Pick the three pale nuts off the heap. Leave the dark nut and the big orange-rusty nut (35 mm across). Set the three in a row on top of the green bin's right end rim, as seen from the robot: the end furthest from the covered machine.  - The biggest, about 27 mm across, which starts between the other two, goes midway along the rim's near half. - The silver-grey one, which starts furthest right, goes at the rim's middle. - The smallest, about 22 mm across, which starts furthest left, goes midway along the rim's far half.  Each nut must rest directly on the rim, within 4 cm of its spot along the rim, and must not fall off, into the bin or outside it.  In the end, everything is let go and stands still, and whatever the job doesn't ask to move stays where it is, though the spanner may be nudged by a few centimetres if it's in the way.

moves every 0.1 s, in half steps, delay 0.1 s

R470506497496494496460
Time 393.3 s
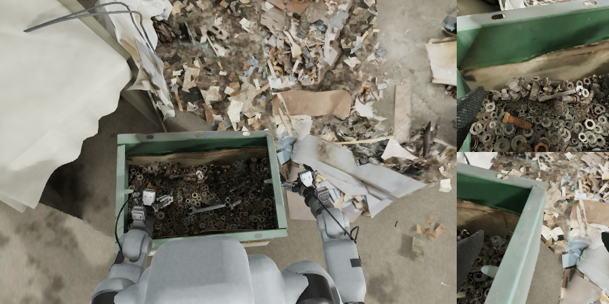C570 R557832356471556578594502534101e589772209 L427836341505560580600502492100e410777190

R441512491493486489460
R438506493495486491460
R438506495495486491464
R432514492493484489476
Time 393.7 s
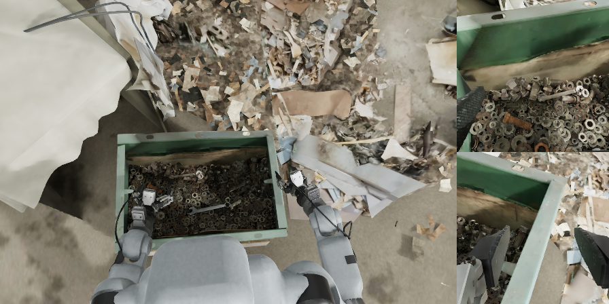C570 R548835355469561573591498541055e590772212 L427836341505560580600502492100e410777190

R423510491493482489487
R450504494495490493500
R450506496497490494500
R440516493493486489500e517504542
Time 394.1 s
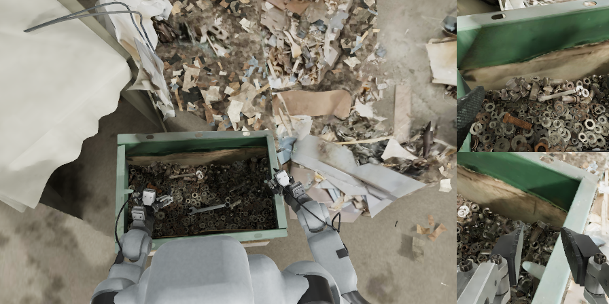C570 R536837353467566567587494549037e591774217 L427836341505560580600502492100e410777190

R423518489491482489500e520506553
R448508494497488494500
R451512492497488494500
R443522491493486489500
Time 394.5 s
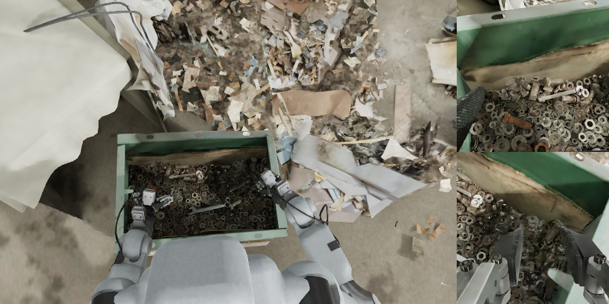C570 R525840351465571561581491557037e593775225 L427836341505560580600502492100e410777190

R426524492491482487500
R448514494495488493500e505506545
R451516492495488493500e514498552
R447528490493486489500
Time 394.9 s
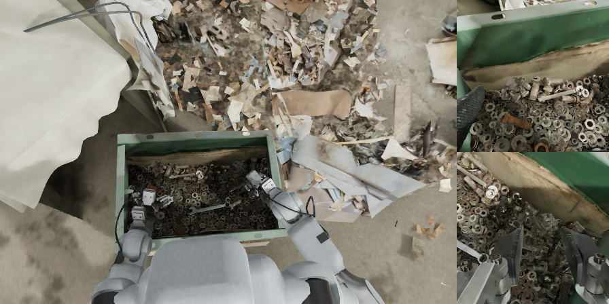C570 R514844350465576554575489565037e594777235 L427836341505560580600502492100e410777190

R431530488493482487500e559450652
R460522493495486489500
R460524493495486489500
R449534488493486489500
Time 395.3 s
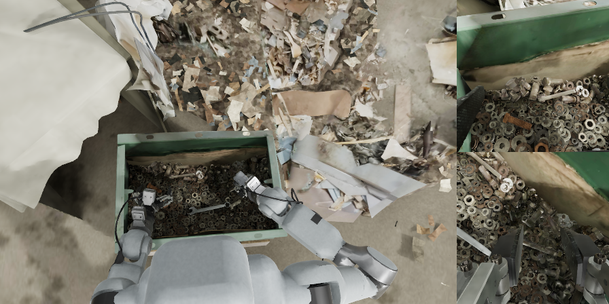C570 R503849348465581547568487572037e601770257 L427836341505560580600502492100e410777190

R437536489494480485500
R462524494495488489500e489470595
R462524498497486490500
R455538493493484489500
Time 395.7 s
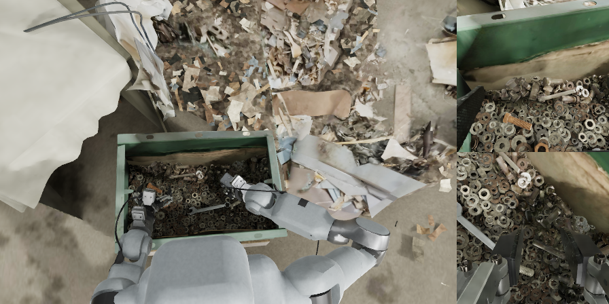C570 R493855346467586540560486579037e599765278 L427836341505560580600502492100e410777190

R441542489491482487500
R468528498497490490500
R470530501497488490500
R461544491493486487500e441482574
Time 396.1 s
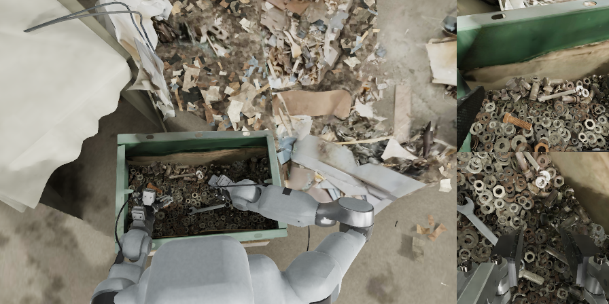C570 R484862344470589533552486585037e590763293 L427836341505560580600502492100e410777190

R444544494493484487500
R470530501497490492500
R474536499495490489500e446486546
R464548496493486487500e425484554
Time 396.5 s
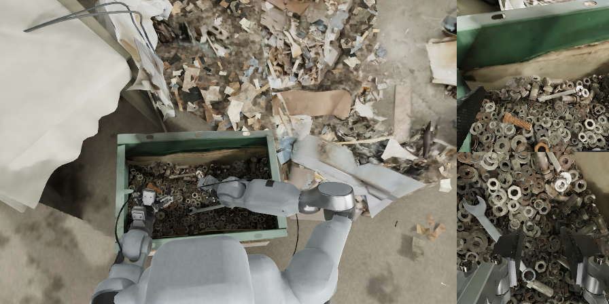C570 R475868342472592527544487589037e580761303 L427836341505560580600502492100e410777190

R448548498493482487500
R477534503497490492500
R481540504499494494500
R472554501499494494500e429496522
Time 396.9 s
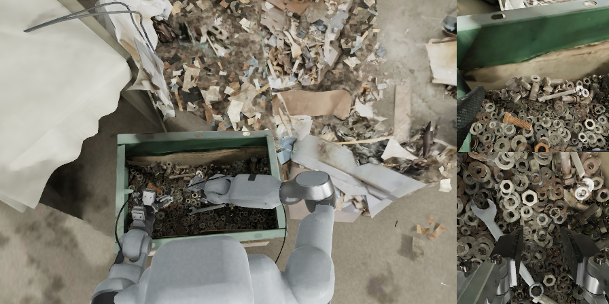C570 R467877341477595520534488593037e564760312 L427836341505560580600502492100e410777190

R460558495496494496500e415496522
R483540506501496494500
R499538512
R495540506
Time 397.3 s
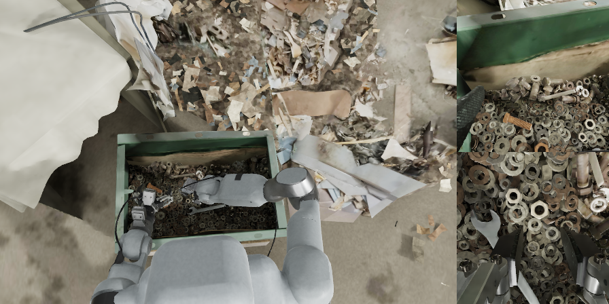C570 R460886341479596518531489594037e552760315 L427836341505560580600502492100e410777190

R494538499e464502502
R498530502e467496506
R499522508
R501520506
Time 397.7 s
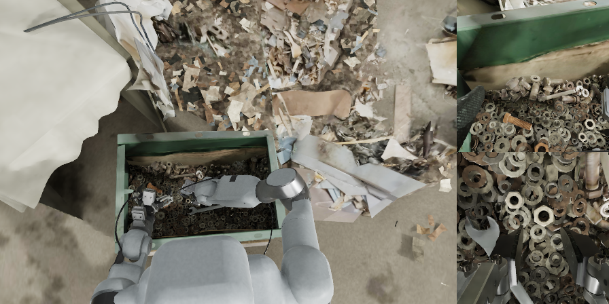C570 R459892341479596518531489594037e546761315 L427836341505560580600502492100e410777190

R500518500
R498518498
R498516500
R498516500
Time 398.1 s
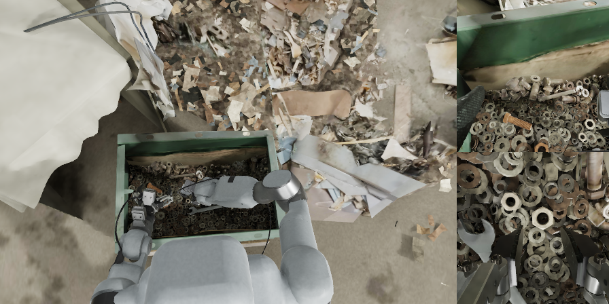C570 R458895341479596519531489594037e543762314 L427836341505560580600502492100e410777190

R500512500
R500506498e492496503
Re493494505
hold
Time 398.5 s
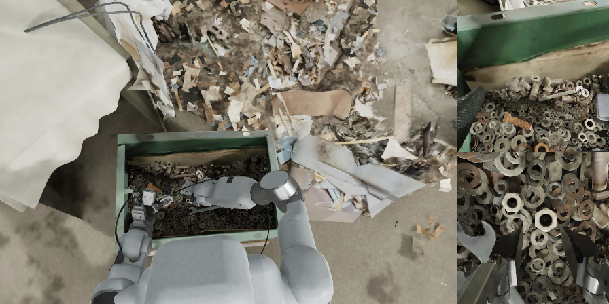C570 R458897341479596518531489594037e541763313 L427836341505560580600502492100e410777190

hold
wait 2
R498506502
R498510504
R500514504500498500500
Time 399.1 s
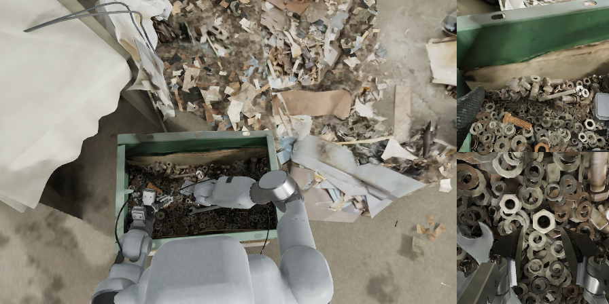C570 R457898342479596519531488594037e540763314 L427836341505560580600502492100e410777190

R502516504
R502516504502498500500
R500516504
R500516500
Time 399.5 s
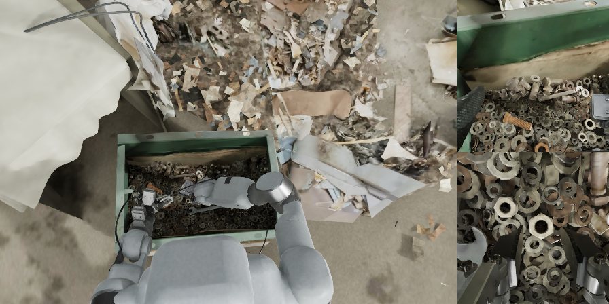C570 R457900343478596519530488595037e538764313 L427836341505560580600502492100e410777190

R500516502
R500516502
R500516502
R500516502
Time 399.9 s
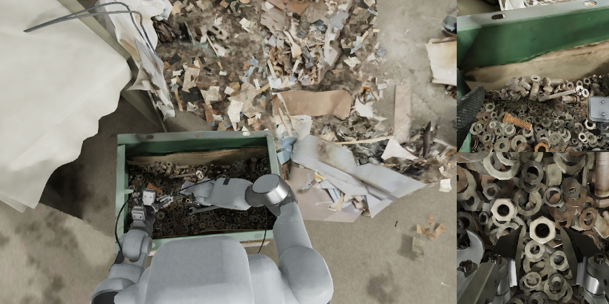C570 R456903343478596519530488595037e536765311 L427836341505560580600502492100e410777190

R500516502
R502510502
R502504500
hold
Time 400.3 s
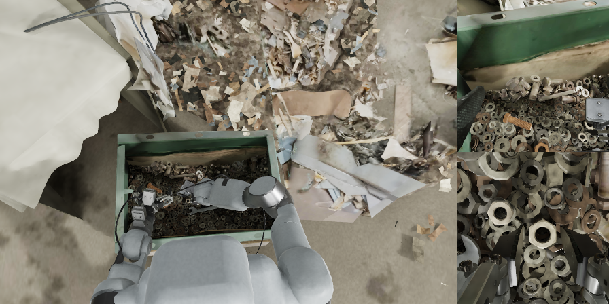C570 R456905344478596519530488595037e533767310 L427836341505560580600502492100e410777190

hold
hold
R502502498500500500464
R502502498500500500464
R502502500500500500475
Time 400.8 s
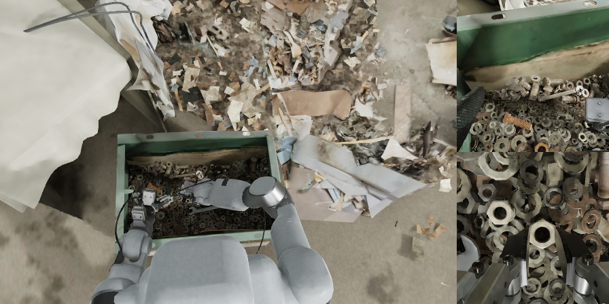C570 R456905344478596519530488595024e533767310 L427836341505560580600502492100e410777190

R502502500500500498477
R502502500500500498477
R502502500500500500477
R502476498
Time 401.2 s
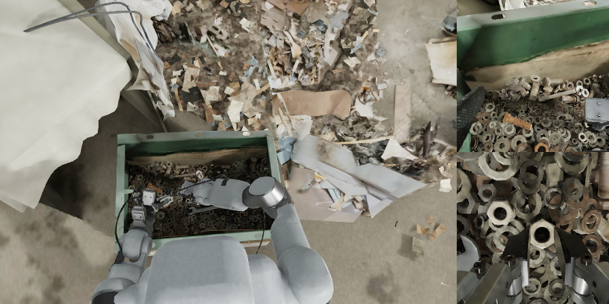C570 R456905344479596519530487595024e534766310 L427836341505560580600502492100e410777190

R502450498
R502420500
R502406498498502504490
R521400492496506504490
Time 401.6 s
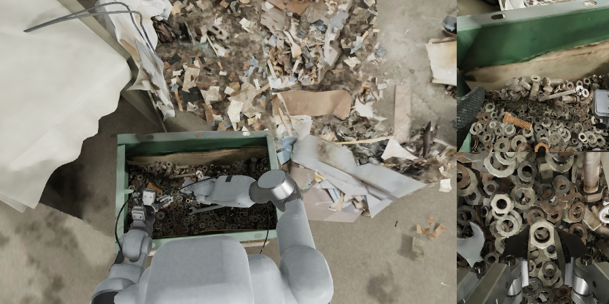C570 R459895344480596519530487595024e542761315 L427836341505560580600502492100e410777190

R535398490496508504490
R550404484496508504490
R557410480495508506490
R567420477493508505490e589432510
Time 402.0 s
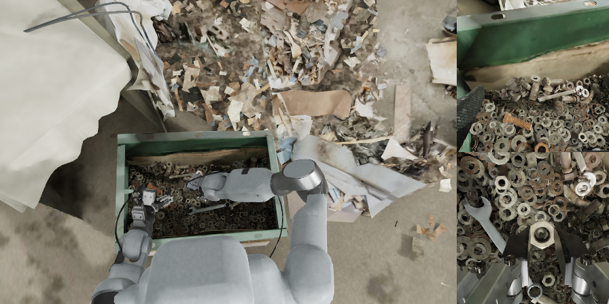C570 R469877342480596518536490593024e560751319 L427836341505560580600502492100e410777190

R575426478496508504490e584426508
R583430481498506502490
R586438474494506501490
R585440476494508503490
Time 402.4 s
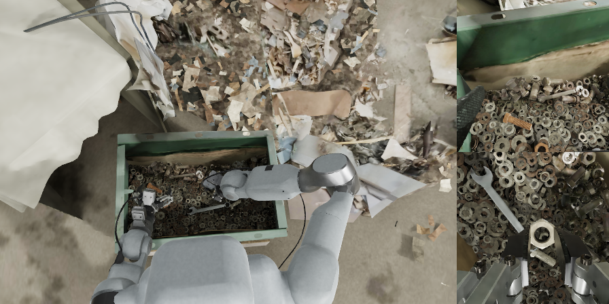C570 R486864338479597516542494591024e578739319 L427836341505560580600502492100e410777190

R585438478496508504490e579424477
R575448478496506502490e560424483
R564454483498504502490
R558460485498506502490
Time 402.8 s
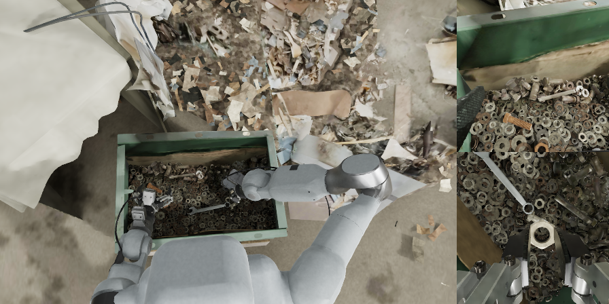C570 R502853334479597513547498588024e593726314 L427836341505560580600502492100e410777190

R562466485496506502490e543446473
R560466485496504502490e539442474
R566468489498506500490
R564474487498506502490
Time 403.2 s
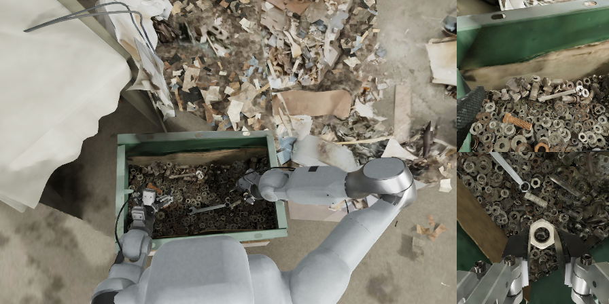C570 R515847331479597512551501586024e603716307 L427836341505560580600502492100e410777190

R566478483496506502490
R570482486496506502490e537458456
R568492486e531464461
R570504488500504498490
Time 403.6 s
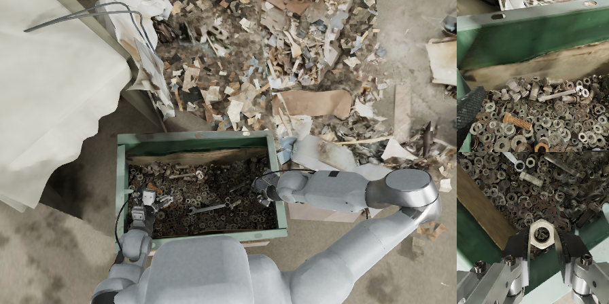C570 R529843328478597510553504584024e612710297 L427836341505560580600502492100e410777190

R564510485
R539506490
R529512497
R524518499e500492502
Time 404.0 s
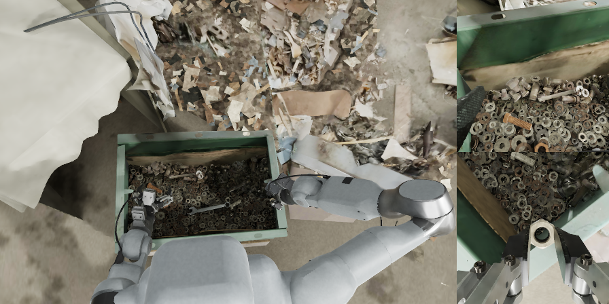C570 R540845325479597510555503584024e617707291 L427836341505560580600502492100e410777190

R527520495e498492504
R523516497
R516512500
R514510500
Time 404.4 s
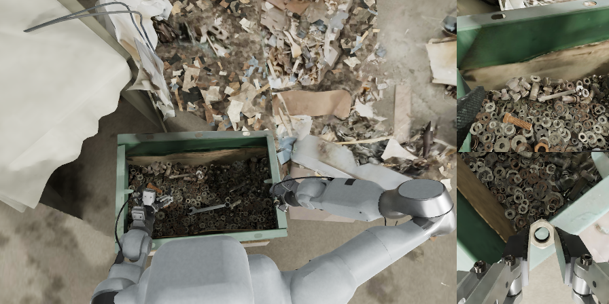C570 R544848324479597510555503584024e616706291 L427836341505560580600502492100e410777190

R514510498
R512510499
R512510499e495494506
R510508499e495492507
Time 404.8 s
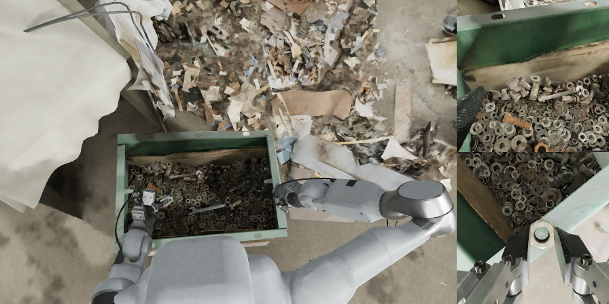C570 R546850324479597510555503584024e617707290 L427836341505560580600502492100e410777190

R508502501
R502498504
R500498504
hold
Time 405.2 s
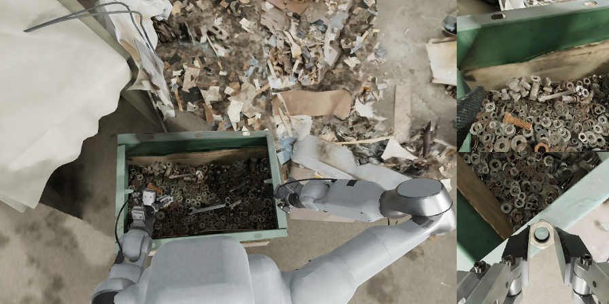C570 R547851323479597510555503583024e616706291 L427836341505560580600502492100e410777190

hold
R500504504
R498512502
R498514500500500502490
R498512502
R500514502
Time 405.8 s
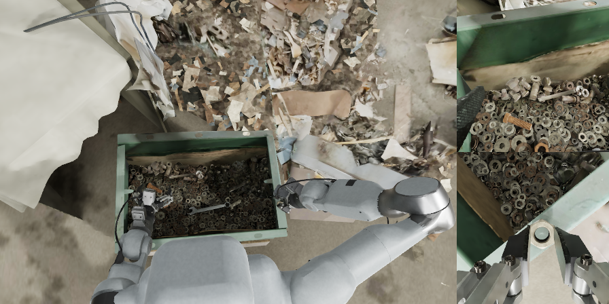C570 R547853323478597510555504583024e615707292 L427836341505560580600502492100e410777190

R498512502
R500510502
R500508504
R500508502
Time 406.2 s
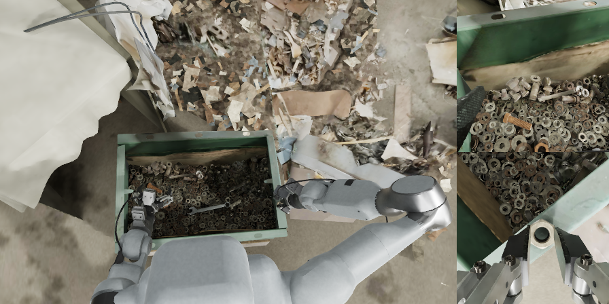C570 R547855323478597510555504583024e615708294 L427836341505560580600502492100e410777190

R500508502
R500500500
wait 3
R500498500500500500514
R500498500500500500511
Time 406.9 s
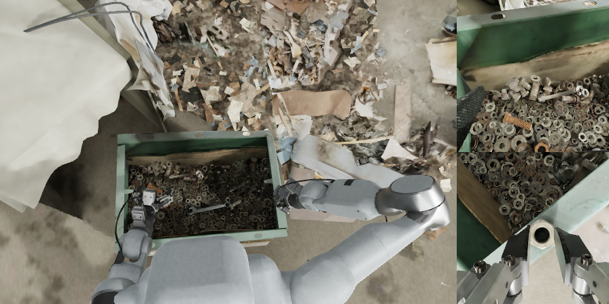C570 R547856324478597510555504583024e614709294 L427836341505560580600502492100e410777190

R500500500500500500509
hold
hold
hold
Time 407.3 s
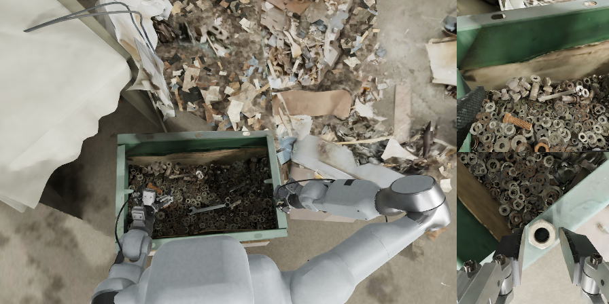C570 R547855324478597510555504583033e615708293 L427836341505560580600502492100e410777190

hold
R498474500
R494448501
R464438512500514500500
R439442519498528500500
R421460523498530502500
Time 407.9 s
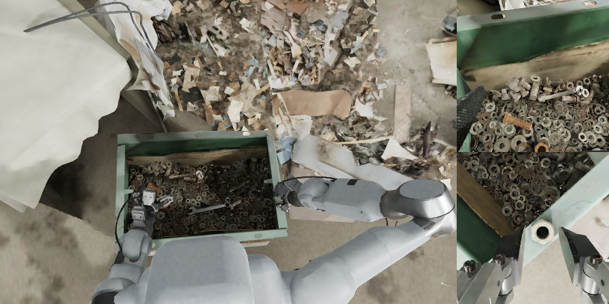C570 R545847325480597511562504578033e616706291 L427836341505560580600502492100e410777190

R421480525498528502500
R442494514498520502500
R444504516498522500500
R437514519498528500500e451526559
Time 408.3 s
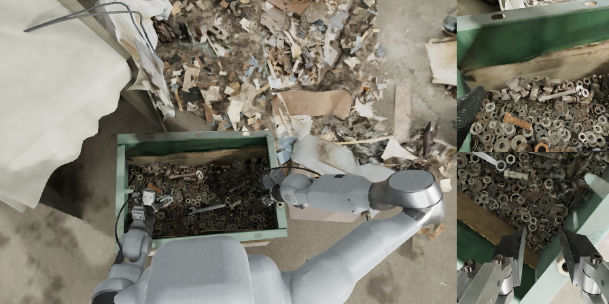C570 R532844329483598512576505564033e611708298 L427836341505560580600502492100e410777190

R442510515500520500500
R452520515498522500500
R446532518496528500500
R454528515498522500500
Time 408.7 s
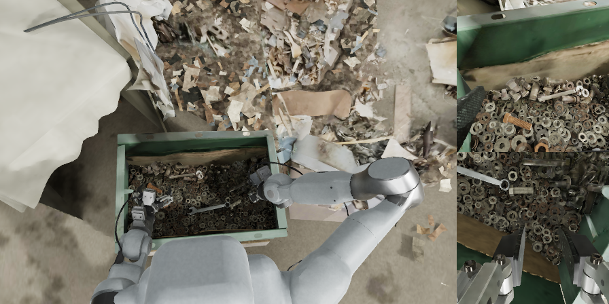C570 R521847332486598514587506549033e602714308 L427836341505560580600502492100e410777190

R458534513498522500500
R458546515498530498500
R460538512498522500500e464552518
R465542510498522500500e467556508
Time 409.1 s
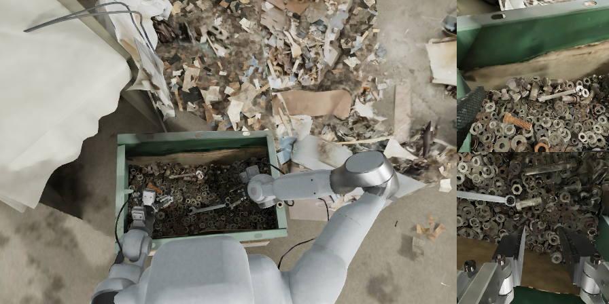C570 R512855334489598514594506533033e593723315 L427836341505560580600502492100e410777190

R464554514498530500500
R465544508498524500500
R473546509496524498500
R468554514496530500500
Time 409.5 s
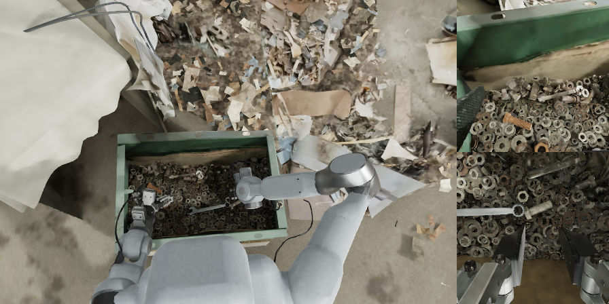C570 R506864335492599514599506515033e585733317 L427836341505560580600502492100e410777190

R471546511498524500500
R479550510498524498500e469556490
R472558513498530498500e461566488
R475550505498526500500
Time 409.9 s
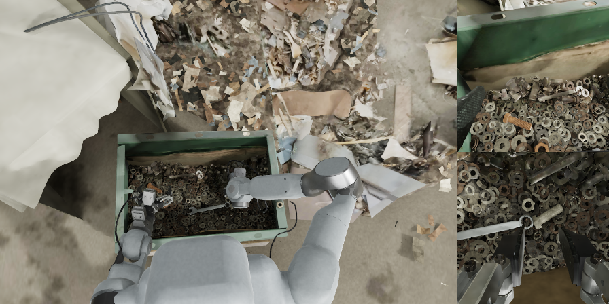C570 R501874338496599513600505497033e577743317 L427836341505560580600502492100e410777190

R481550508498522500500
R484560512498522500500
R481556510498518500500
R491548509498510500500
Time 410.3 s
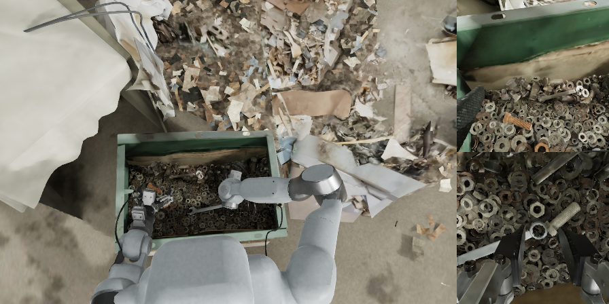C570 R497885338498599512598504481033e570753315 L427836341505560580600502492100e410777190

R495540509
R499536506e486528484
R498530504e488526484
R496524504
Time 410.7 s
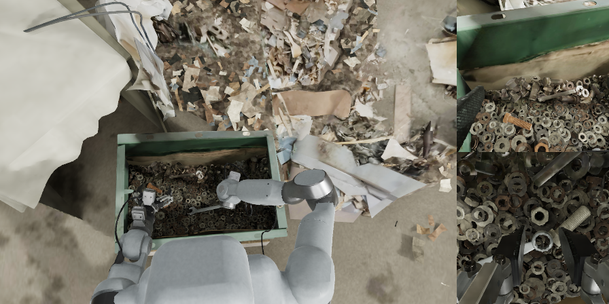C570 R496893340498599511598504479033e565759312 L427836341505560580600502492100e410777190

R495518506
R497514506
R496514504
R496514504
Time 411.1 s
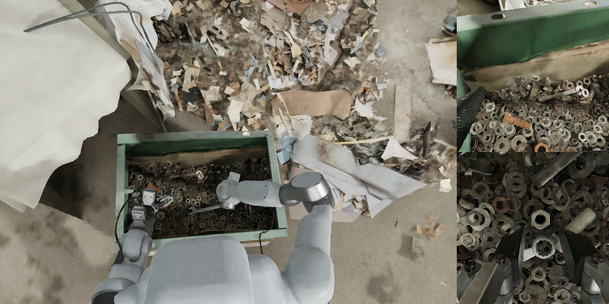C570 R495897340498599511598504478033e563761311 L427836341505560580600502492100e410777190

R496514502
R498510502
R498504502
hold
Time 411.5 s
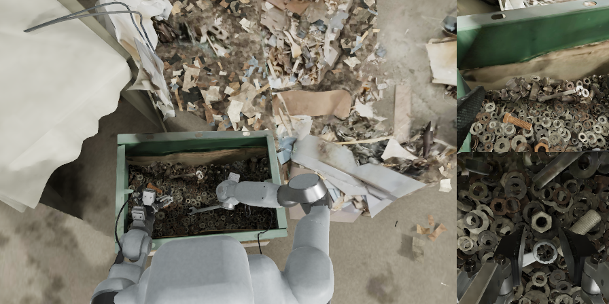C570 R495899340498599511598504478033e562763310 L427836341505560580600502492100e410777190

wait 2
R498506502
R500512500502500500500
R502514498
R502516496
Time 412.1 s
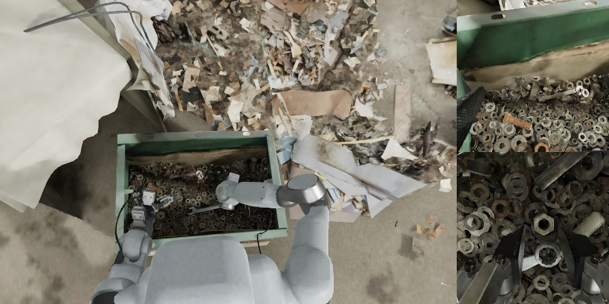C570 R495901340498599512598505478033e561764310 L427836341505560580600502492100e410777190

R502516500502500500500
R502516498
R504516498
R502516500502500502500e500514486
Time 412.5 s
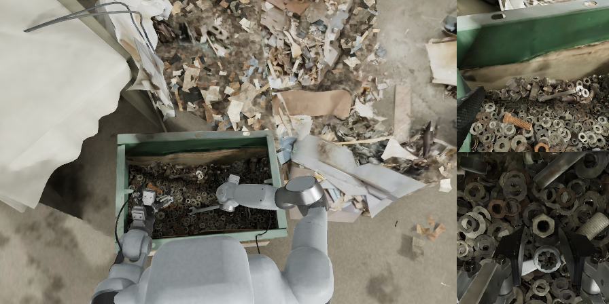C570 R495904340498599513598505478033e560765309 L427836341505560580600502492100e410777190

R502516500e500516484
R504512496
R504510502
R498510504
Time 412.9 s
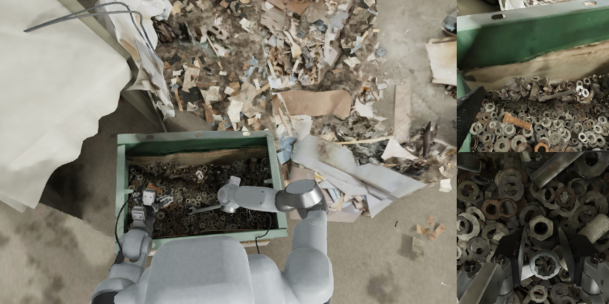C570 R495906340497599514598506479033e560767307 L427836341505560580600502492100e410777190

R498514502
R500510502
R502504502
hold
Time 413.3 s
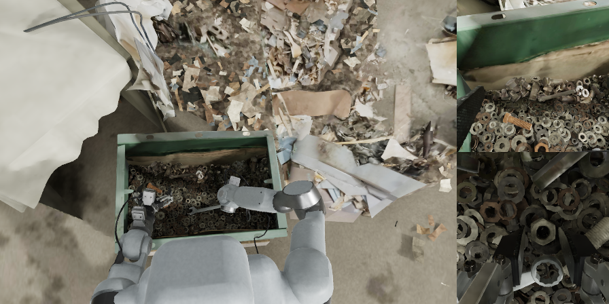C570 R495908340497599514597506479033e558768306 L427836341505560580600502492100e410777190

hold
hold
R500498500500502500467
R500500500500500500467
R500500500500500500478
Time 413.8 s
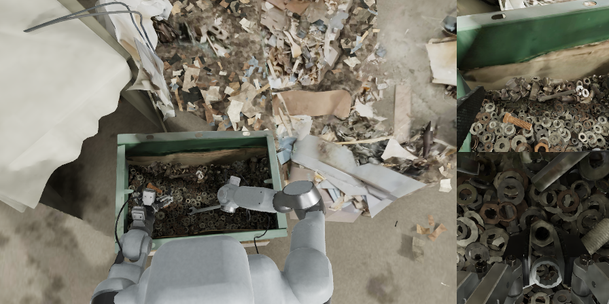C570 R495908341497599514597506478022e558768306 L427836341505560580600502492100e410777190

R500500500500500500480
R500500500500500500480
R500500500500500500480
R500474500
R500448500
R502418504500490500490
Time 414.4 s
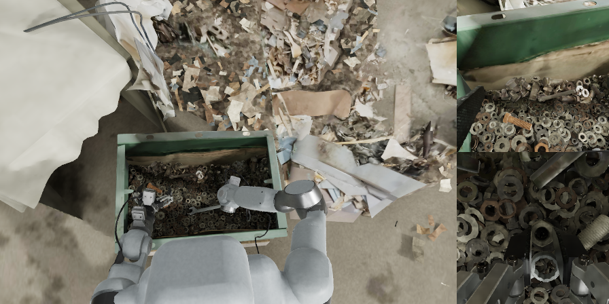C570 R496905340497599513597506478021e561766307 L427836341505560580600502492100e410777190

R502404504500478500490
R509394505502470500490e571442516
R520390502500466500490e577440509
R528390503500466502490
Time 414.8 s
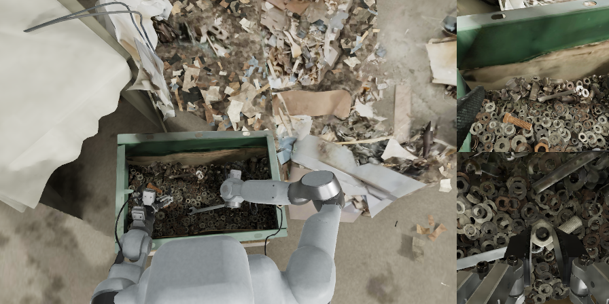C570 R498889341497599513600504491021e570758311 L427836341505560580600502492100e410777190

R531388512502466502490
R543394509502466500490
R549398510502466500490
R559404513500466500490e577432475
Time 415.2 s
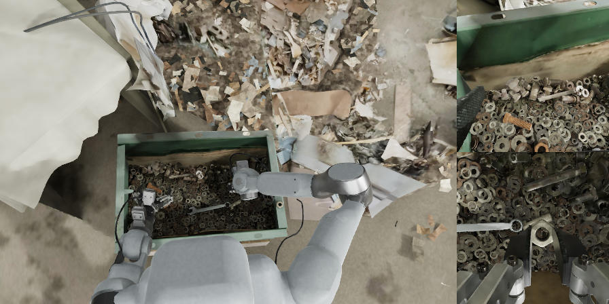C570 R507866342493599512598504519021e587741312 L427836341505560580600502492100e410777190

R565408513500466500490e576432466
R575420517502468502490
R582430519502468500490
R587468514500476498490
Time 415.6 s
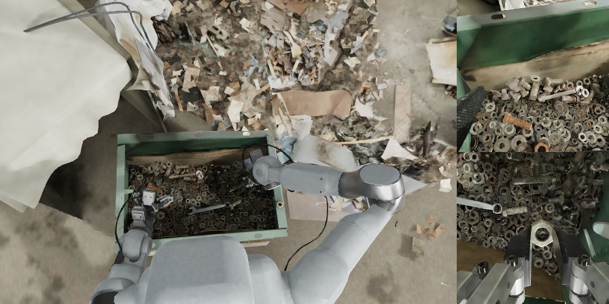C570 R521849345490599510590505543021e602727306 L427836341505560580600502492100e410777190

R575494515502482500490e529454479
R569508510500486498490e517458490
R553504512500492496490
R537512508
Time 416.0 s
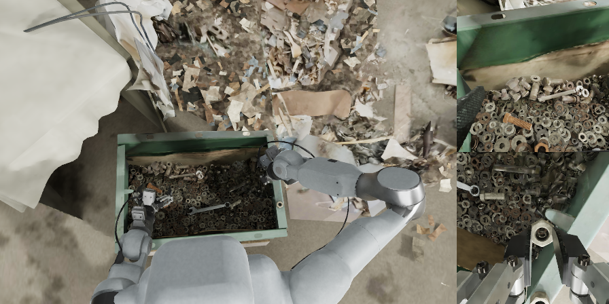C570 R535847347489599509584504555021e608719301 L427836341505560580600502492100e410777190

R532520504
R534524504e492476513
R526518503e488470521
R523512507
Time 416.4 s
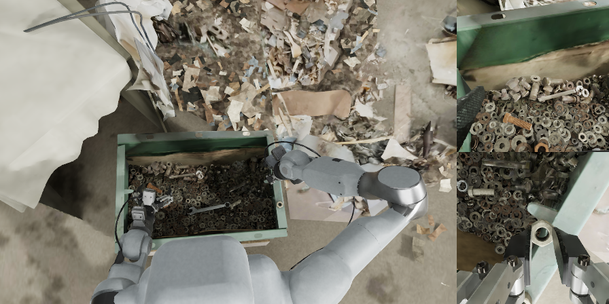C570 R540851348489599509583504555021e608717302 L427836341505560580600502492100e410777190

R518510504
R516510504
R514510502e488480517
R516512502e484476520
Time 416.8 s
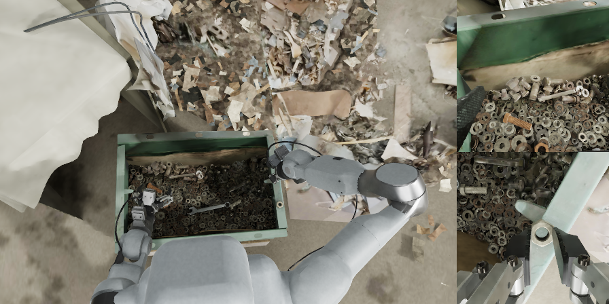C570 R543852349490599509583504555021e607715303 L427836341505560580600502492100e410777190

R516508504
R510504503
hold
hold
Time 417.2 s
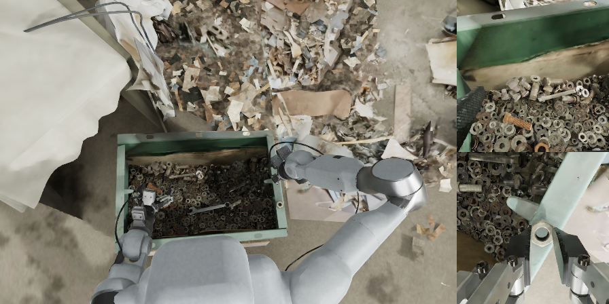C570 R545854349490599509583504555021e605712305 L427836341505560580600502492100e410777190

hold
R502506500
R502512500
R502512498
R502510498e486490515
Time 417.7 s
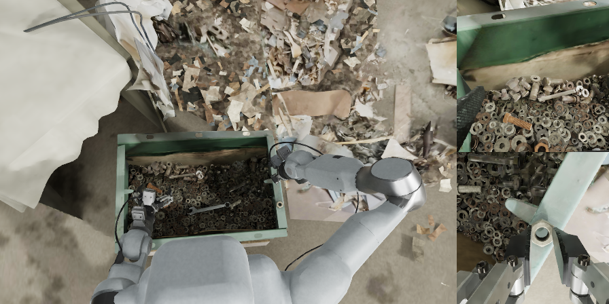C570 R545855350490599509583503555021e605712306 L427836341505560580600502492100e410777190

R502508498e484486516
R504508500
R504508500
R500500500
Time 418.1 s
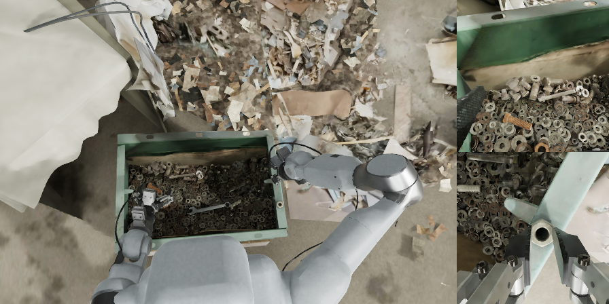C570 R545856349490599509583504555021e603711308 L427836341505560580600502492100e410777190

hold
R500498498
hold
hold
hold
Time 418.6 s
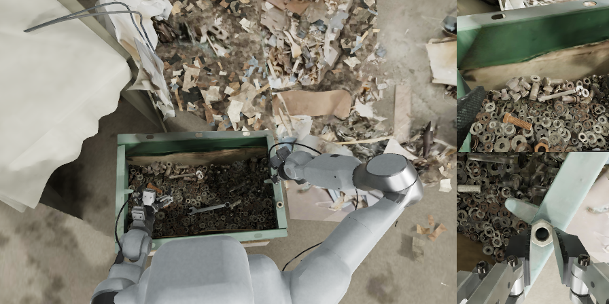C570 R545856349490599509583503555021e602711308 L427836341505560580600502492100e410777190

R502500500500500500514
R502500500500500500511
R502500500500500500509
hold
hold
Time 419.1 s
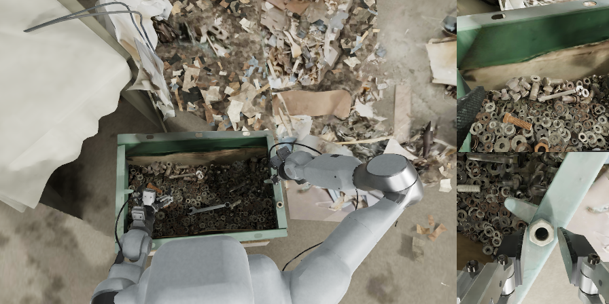C570 R545856349490599509583503555031e603711308 L427836341505560580600502492100e410777190

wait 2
R496474500
R494446499
R456436497
R423442491502496502500
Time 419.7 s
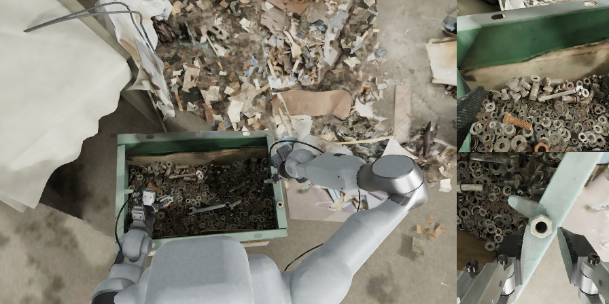C570 R544850349491599509584503554031e604708307 L427836341505560580600502492100e410777190

R405464487502492504500e464478534
R415486488502494504500e455488541
R427500486502496502500
R453504487
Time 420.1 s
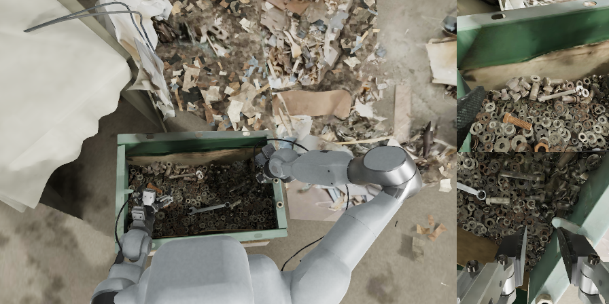C570 R528844348488599510582504557031e598705312 L427836341505560580600502492100e410777190

R447510488502496502500
R437516491e454512535
R421518485500494502500e445518540
R451514490
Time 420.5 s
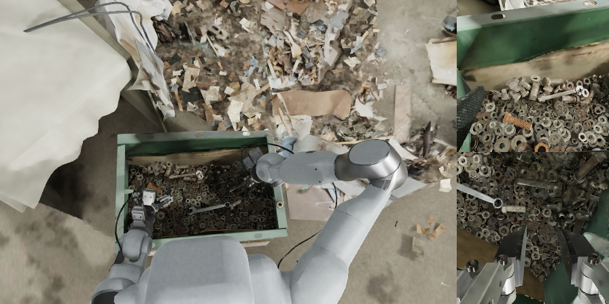C570 R517846345487599511581504559031e591707317 L427836341505560580600502492100e410777190

R455518493502498502500
R442524493
R427530486502496502500
R449520490
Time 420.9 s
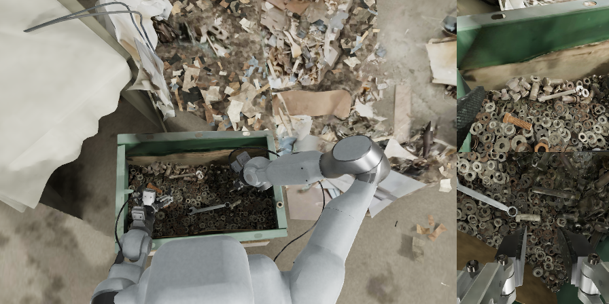C570 R506850344486598512580504560031e583712322 L427836341505560580600502492100e410777190

R455522491500498502500
R444528494502498502500
R429534488502496502500
R453524489
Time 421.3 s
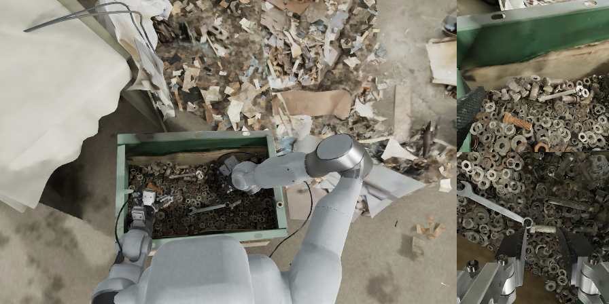C570 R495855342485598513578504562031e575718326 L427836341505560580600502492100e410777190

R455524493502498502500e471538503
R446532494e465548504
R429538484500496502500
R451526490
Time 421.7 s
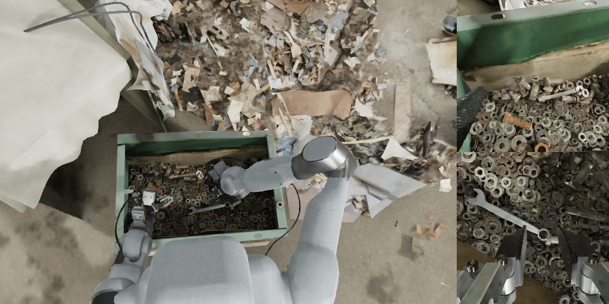C570 R485861340484598513577504564031e567725327 L427836341505560580600502492100e410777190

R454524495502498502500
R446532494
R433538486502496502500e459560491
R455526493e479548488
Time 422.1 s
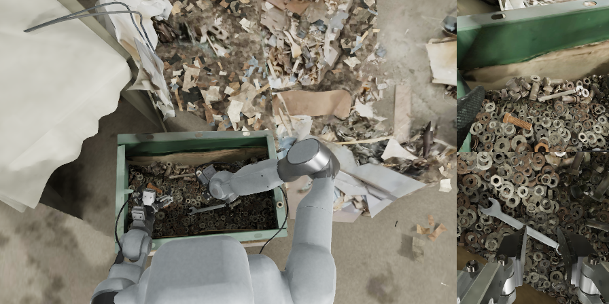C570 R475867338483597514575504566031e559732328 L427836341505560580600502492100e410777190

R459530491500500502500
R446538494502498502500
R435544489502496502500
R458530493e480550480
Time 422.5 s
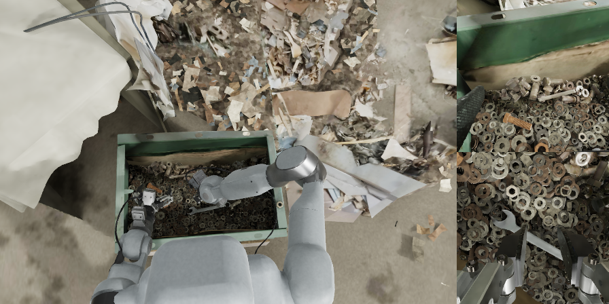C570 R465874336481597514574504567031e552742325 L427836341505560580600502492100e410777190

R464536498e485556474
R458550497500502502500
R451554492
R466538496
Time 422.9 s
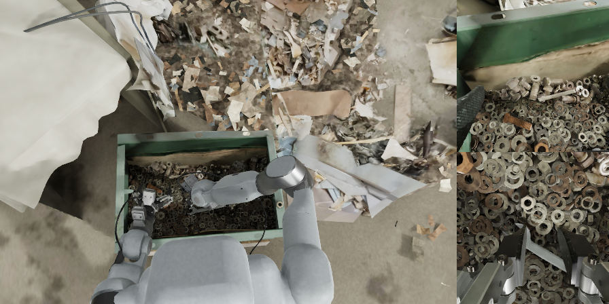C570 R457882335480597515573504568031e545751321 L427836341505560580600502492100e410777190

R484536502e487542474
R488538503e493544471
R488536497
R488526499
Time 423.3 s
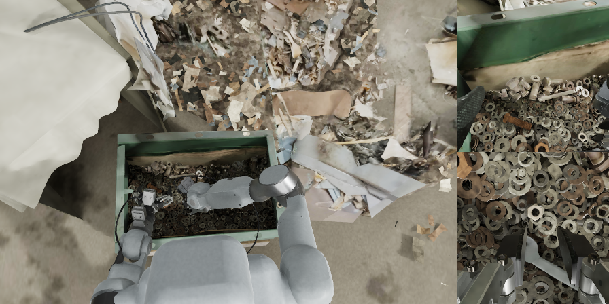C570 R453889336480597515573504568031e541758317 L427836341505560580600502492100e410777190

R490522503
R492518501
R494516499e498522482
R496516498e502524480
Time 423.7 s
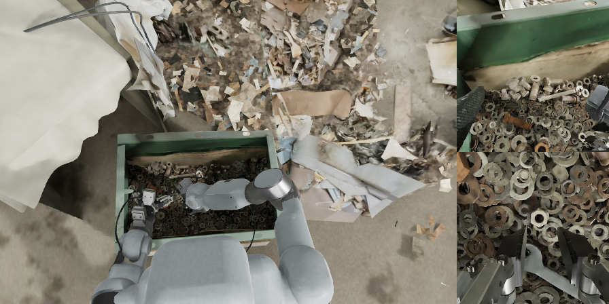C570 R451894336480597515573504568031e537762314 L427836341505560580600502492100e410777190

R493516495
R494516499
R492508499
R496504498
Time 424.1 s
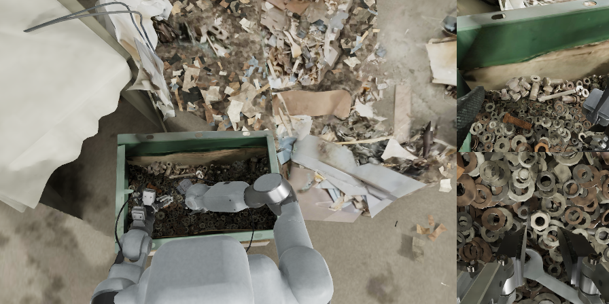C570 R451897336480597515573504568031e537765312 L427836341505560580600502492100e410777190

R496500498
R496500498
R496500496
R496500496
R496500498
R496498498
hold
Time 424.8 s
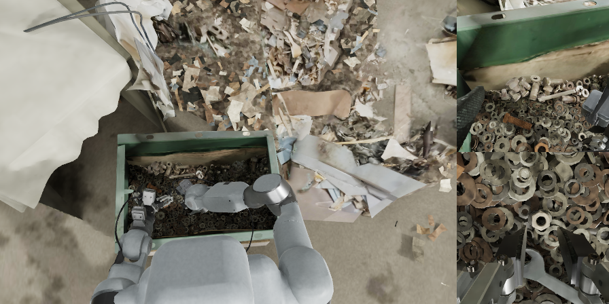C570 R450897336480597515573504568031e536765312 L427836341505560580600502492100e410777190

hold
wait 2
R500506502504500502500
R500512504505500507500
R502518498505500507500
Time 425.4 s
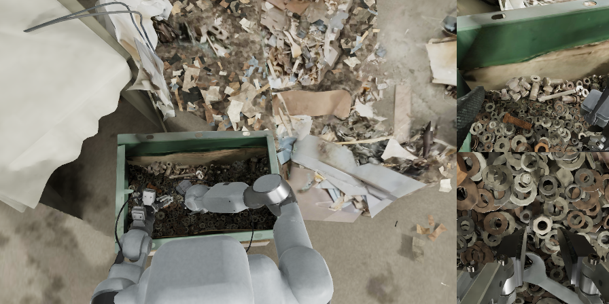C570 R449897336478596517573505568031e536765311 L427836341505560580600502492100e410777190

R508516499
R504514498502500502500e510520483
R500514504504500502500e510522479
R502518500504502504500
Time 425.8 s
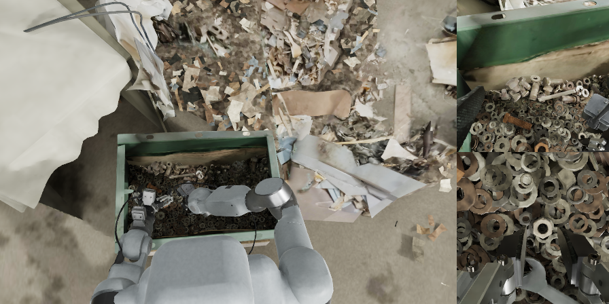C570 R449900337476595520573504568031e538768309 L427836341505560580600502492100e410777190

R500510500
R502512500
R500514504
R498516502e492518481
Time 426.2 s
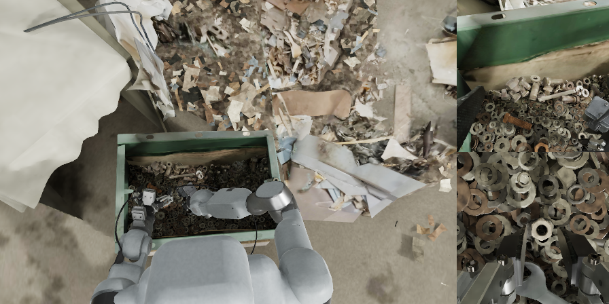C570 R449902337474594521573505568031e538771306 L427836341505560580600502492100e410777190

R498510502e498518482
R500506498
hold
hold
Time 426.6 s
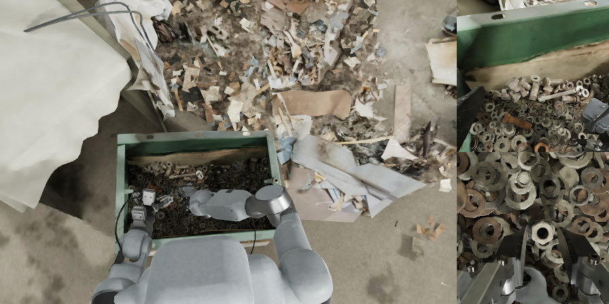C570 R449904337474594521573505568031e537773304 L427836341505560580600502492100e410777190

hold
R500500500500500500469
R500500500500500500469
R500500500500500500480
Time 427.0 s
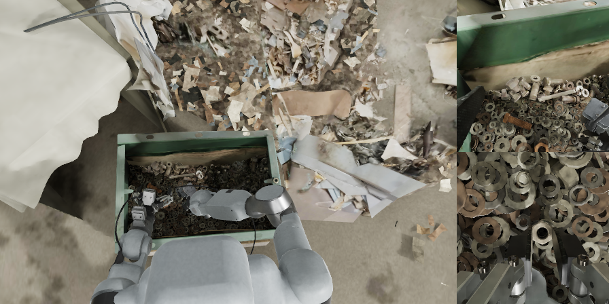C570 R449904337474594521573505568019e537773304 L427836341505560580600502492100e410777190

R500500500500500500483
R500500500500500500483
R500500500500500500483
R500474500
R500448500
R503418506
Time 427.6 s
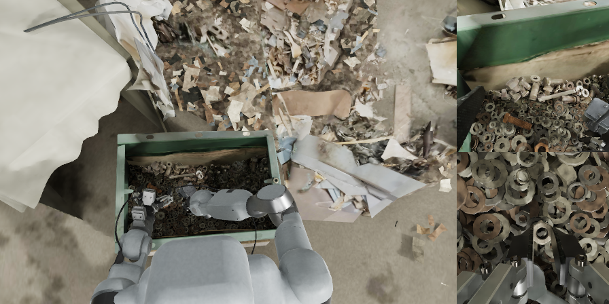C570 R450901337475594521573504568018e540772305 L427836341505560580600502492100e410777190

R507404507
R529398513498498500490e576464525
R540398519e580458523
R557408529498500500490
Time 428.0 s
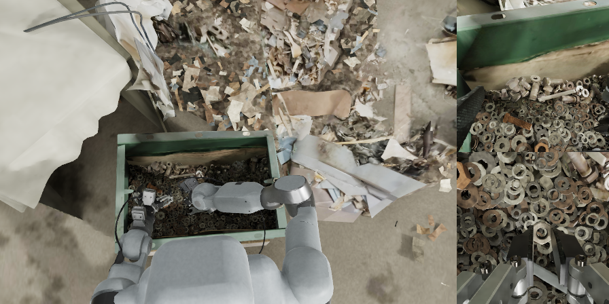C570 R456884339476595520573504568018e553765311 L427836341505560580600502492100e410777190

R567418530
R565438530498498500490
R558454525e550440524
R554458524e540438523
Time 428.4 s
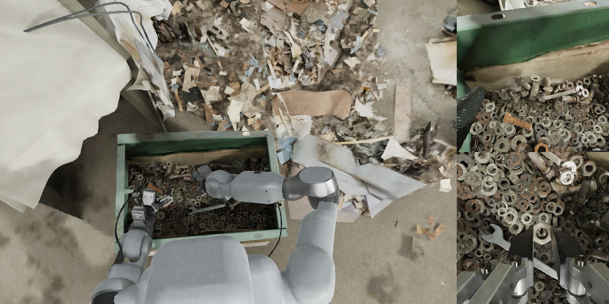C570 R469870345477595518573505568018e568755314 L427836341505560580600502492100e410777190

R538474516
R538478516500500498490
R547474513e527452513
R565468528498500498490e537438514
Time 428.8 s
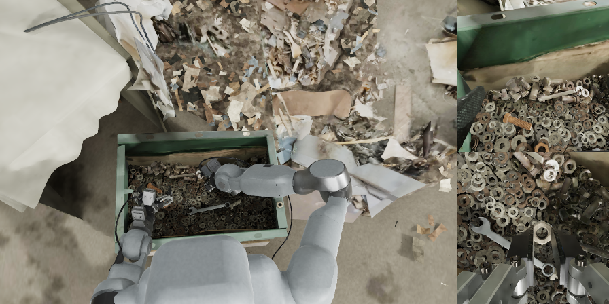C570 R478864349476596518573505568018e574746317 L427836341505560580600502492100e410777190

R542478519
R539480514
R549476512498498498490
R567470528e532438506
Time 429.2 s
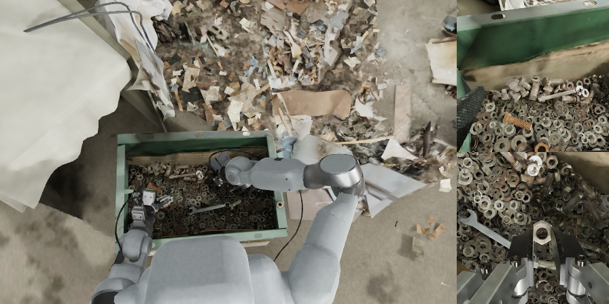C570 R487859352477596517573505569018e580738318 L427836341505560580600502492100e410777190

R538478518e508444515
R542478519
R553476516498498498490
R569470528
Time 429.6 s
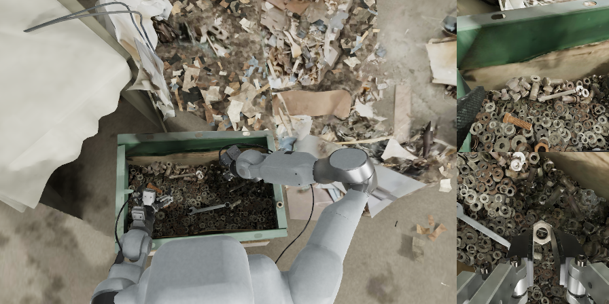C570 R497854357478596516572505569018e585728319 L427836341505560580600502492100e410777190

R540480519e509456505
R542484517498500498490e505452507
R554480518
R573476532
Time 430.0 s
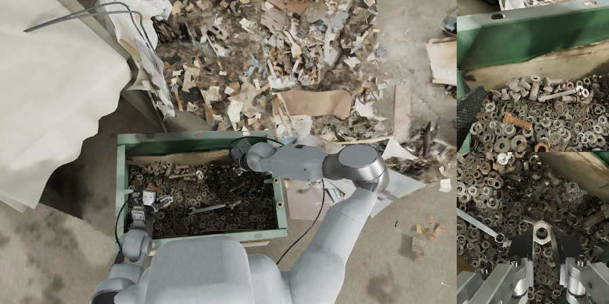C570 R506850360479596515572505569018e589720318 L427836341505560580600502492100e410777190

R546486519
R544490519498502498490e500462504
R556490521e500456504
R578486537501500494490
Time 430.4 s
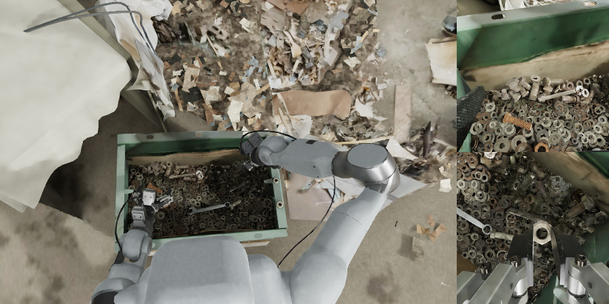C570 R516847364479597514572506569018e592714316 L427836341505560580600502492100e410777190

R552492522
R546502519
R556510521e500484500
R571514530e498482502
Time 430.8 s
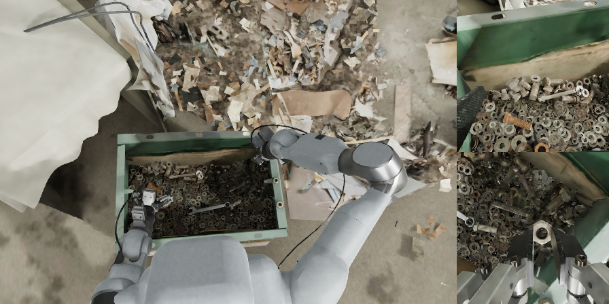C570 R527846368480597514572505569018e594710316 L427836341505560580600502492100e410777190

R552508524
R534514516
R527520511
R529524509
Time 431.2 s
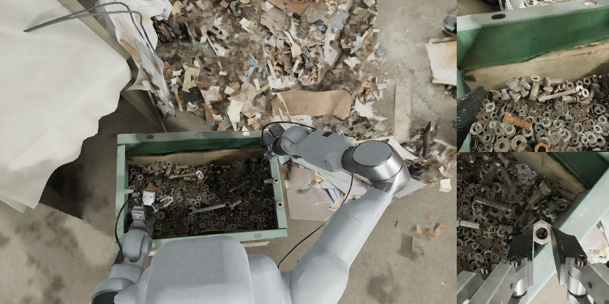C570 R536848373481597514572504569018e594708316 L427836341505560580600502492100e410777190

R523520507e485498510
R517514508e483494512
R517510506
R515510506
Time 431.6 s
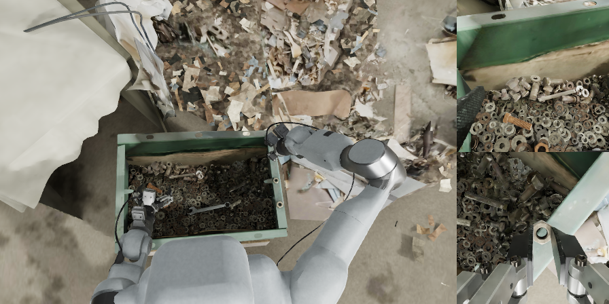C570 R540852374481597514572504569018e592709317 L427836341505560580600502492100e410777190

R513510506
R514512504
R512510503
R508508501
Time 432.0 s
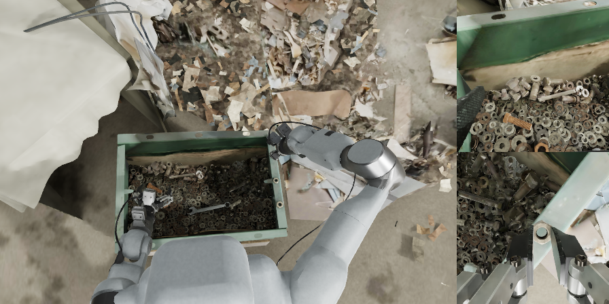C570 R542854375481597514572504569018e592710317 L427836341505560580600502492100e410777190

R502504500e491496507
Re491494507
hold
hold
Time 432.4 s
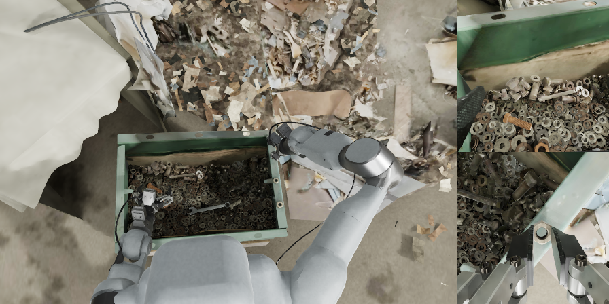C570 R543855375481597514572504569018e591710318 L427836341505560580600502492100e410777190

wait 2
R500504500
R500510500
R500514498
R500512498
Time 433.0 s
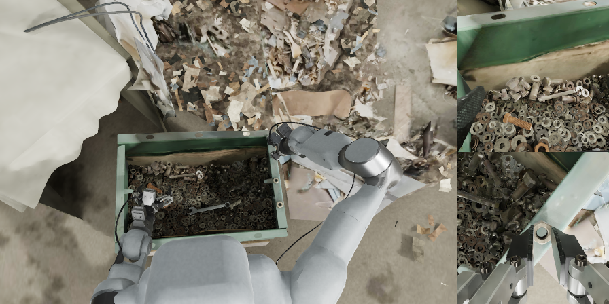C570 R543855375481597514572504569018e590710318 L427836341505560580600502492100e410777190

R500510498
R500508500
R498508498
R498508500
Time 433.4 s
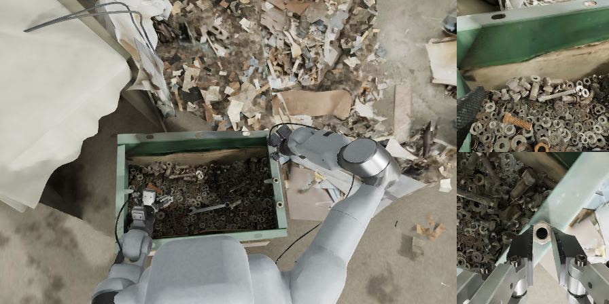C570 R543857375481597514572504569018e590711319 L427836341505560580600502492100e410777190

R498510500
R500500500
R500500500
hold
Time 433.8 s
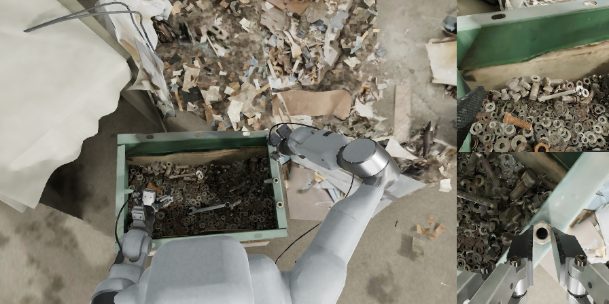C570 R543857376481597514572504569018e589712319 L427836341505560580600502492100e410777190

hold
R500500500500500500519
R500502500500500500519
R500502498500500500516
R500500498500500500505
hold
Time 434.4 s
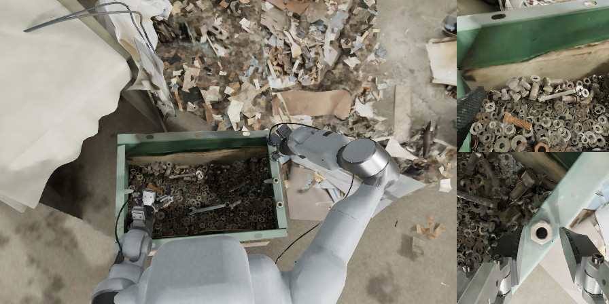C570 R543857376481597514572504569035e589712319 L427836341505560580600502492100e410777190

hold
hold
R502480500
R504458498
R506438499
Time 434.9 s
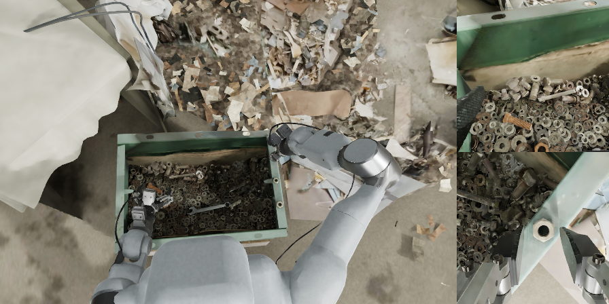C570 R543855375481597514572504569035e591710318 L427836341505560580600502492100e410777190

R507432495
R507422493
R507416493
R500446496
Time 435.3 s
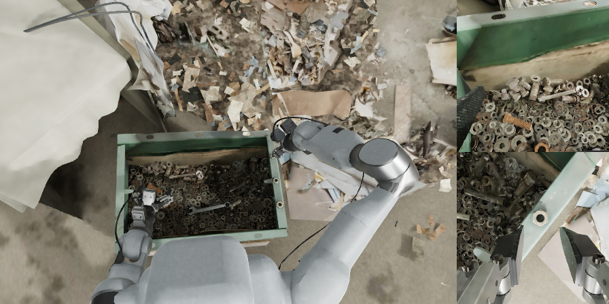C570 R545841375481597514573504569035e596701314 L427836341505560580600502492100e410777190

R496482498
R499502492
R502502496
R502502496
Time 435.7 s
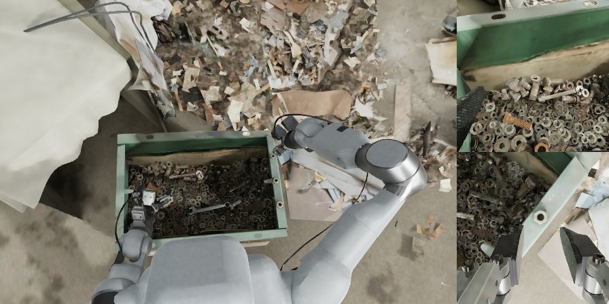C570 R545836375481597515572504569035e598697312 L427836341505560580600502492100e410777190

hold
hold
hold
hold
hold
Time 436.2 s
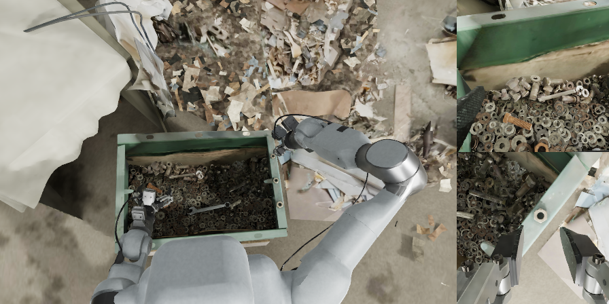C570 R545836374481597515572504569035e598697312 L427836341505560580600502492100e410777190

hold
hold
hold
hold
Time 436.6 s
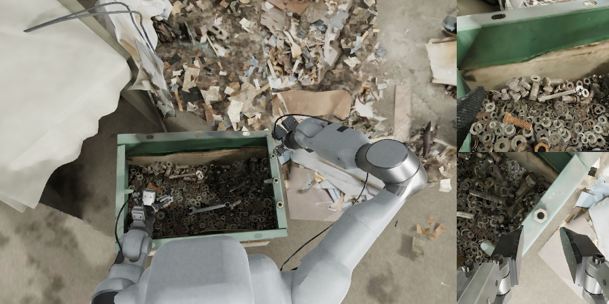C570 R545836374481597514572504569035e598697312 L427836341505560580600502492100e410777190

hold
hold
hold
hold
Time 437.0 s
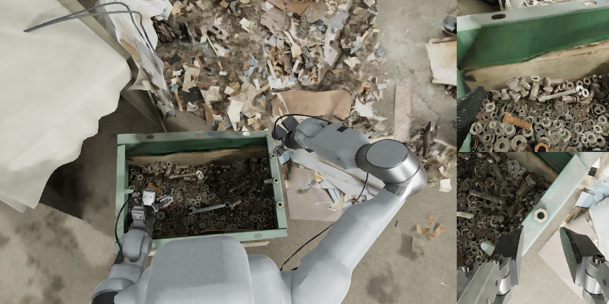C570 R545836374481597514572504569035e598698312 L427836341505560580600502492100e410777190

done
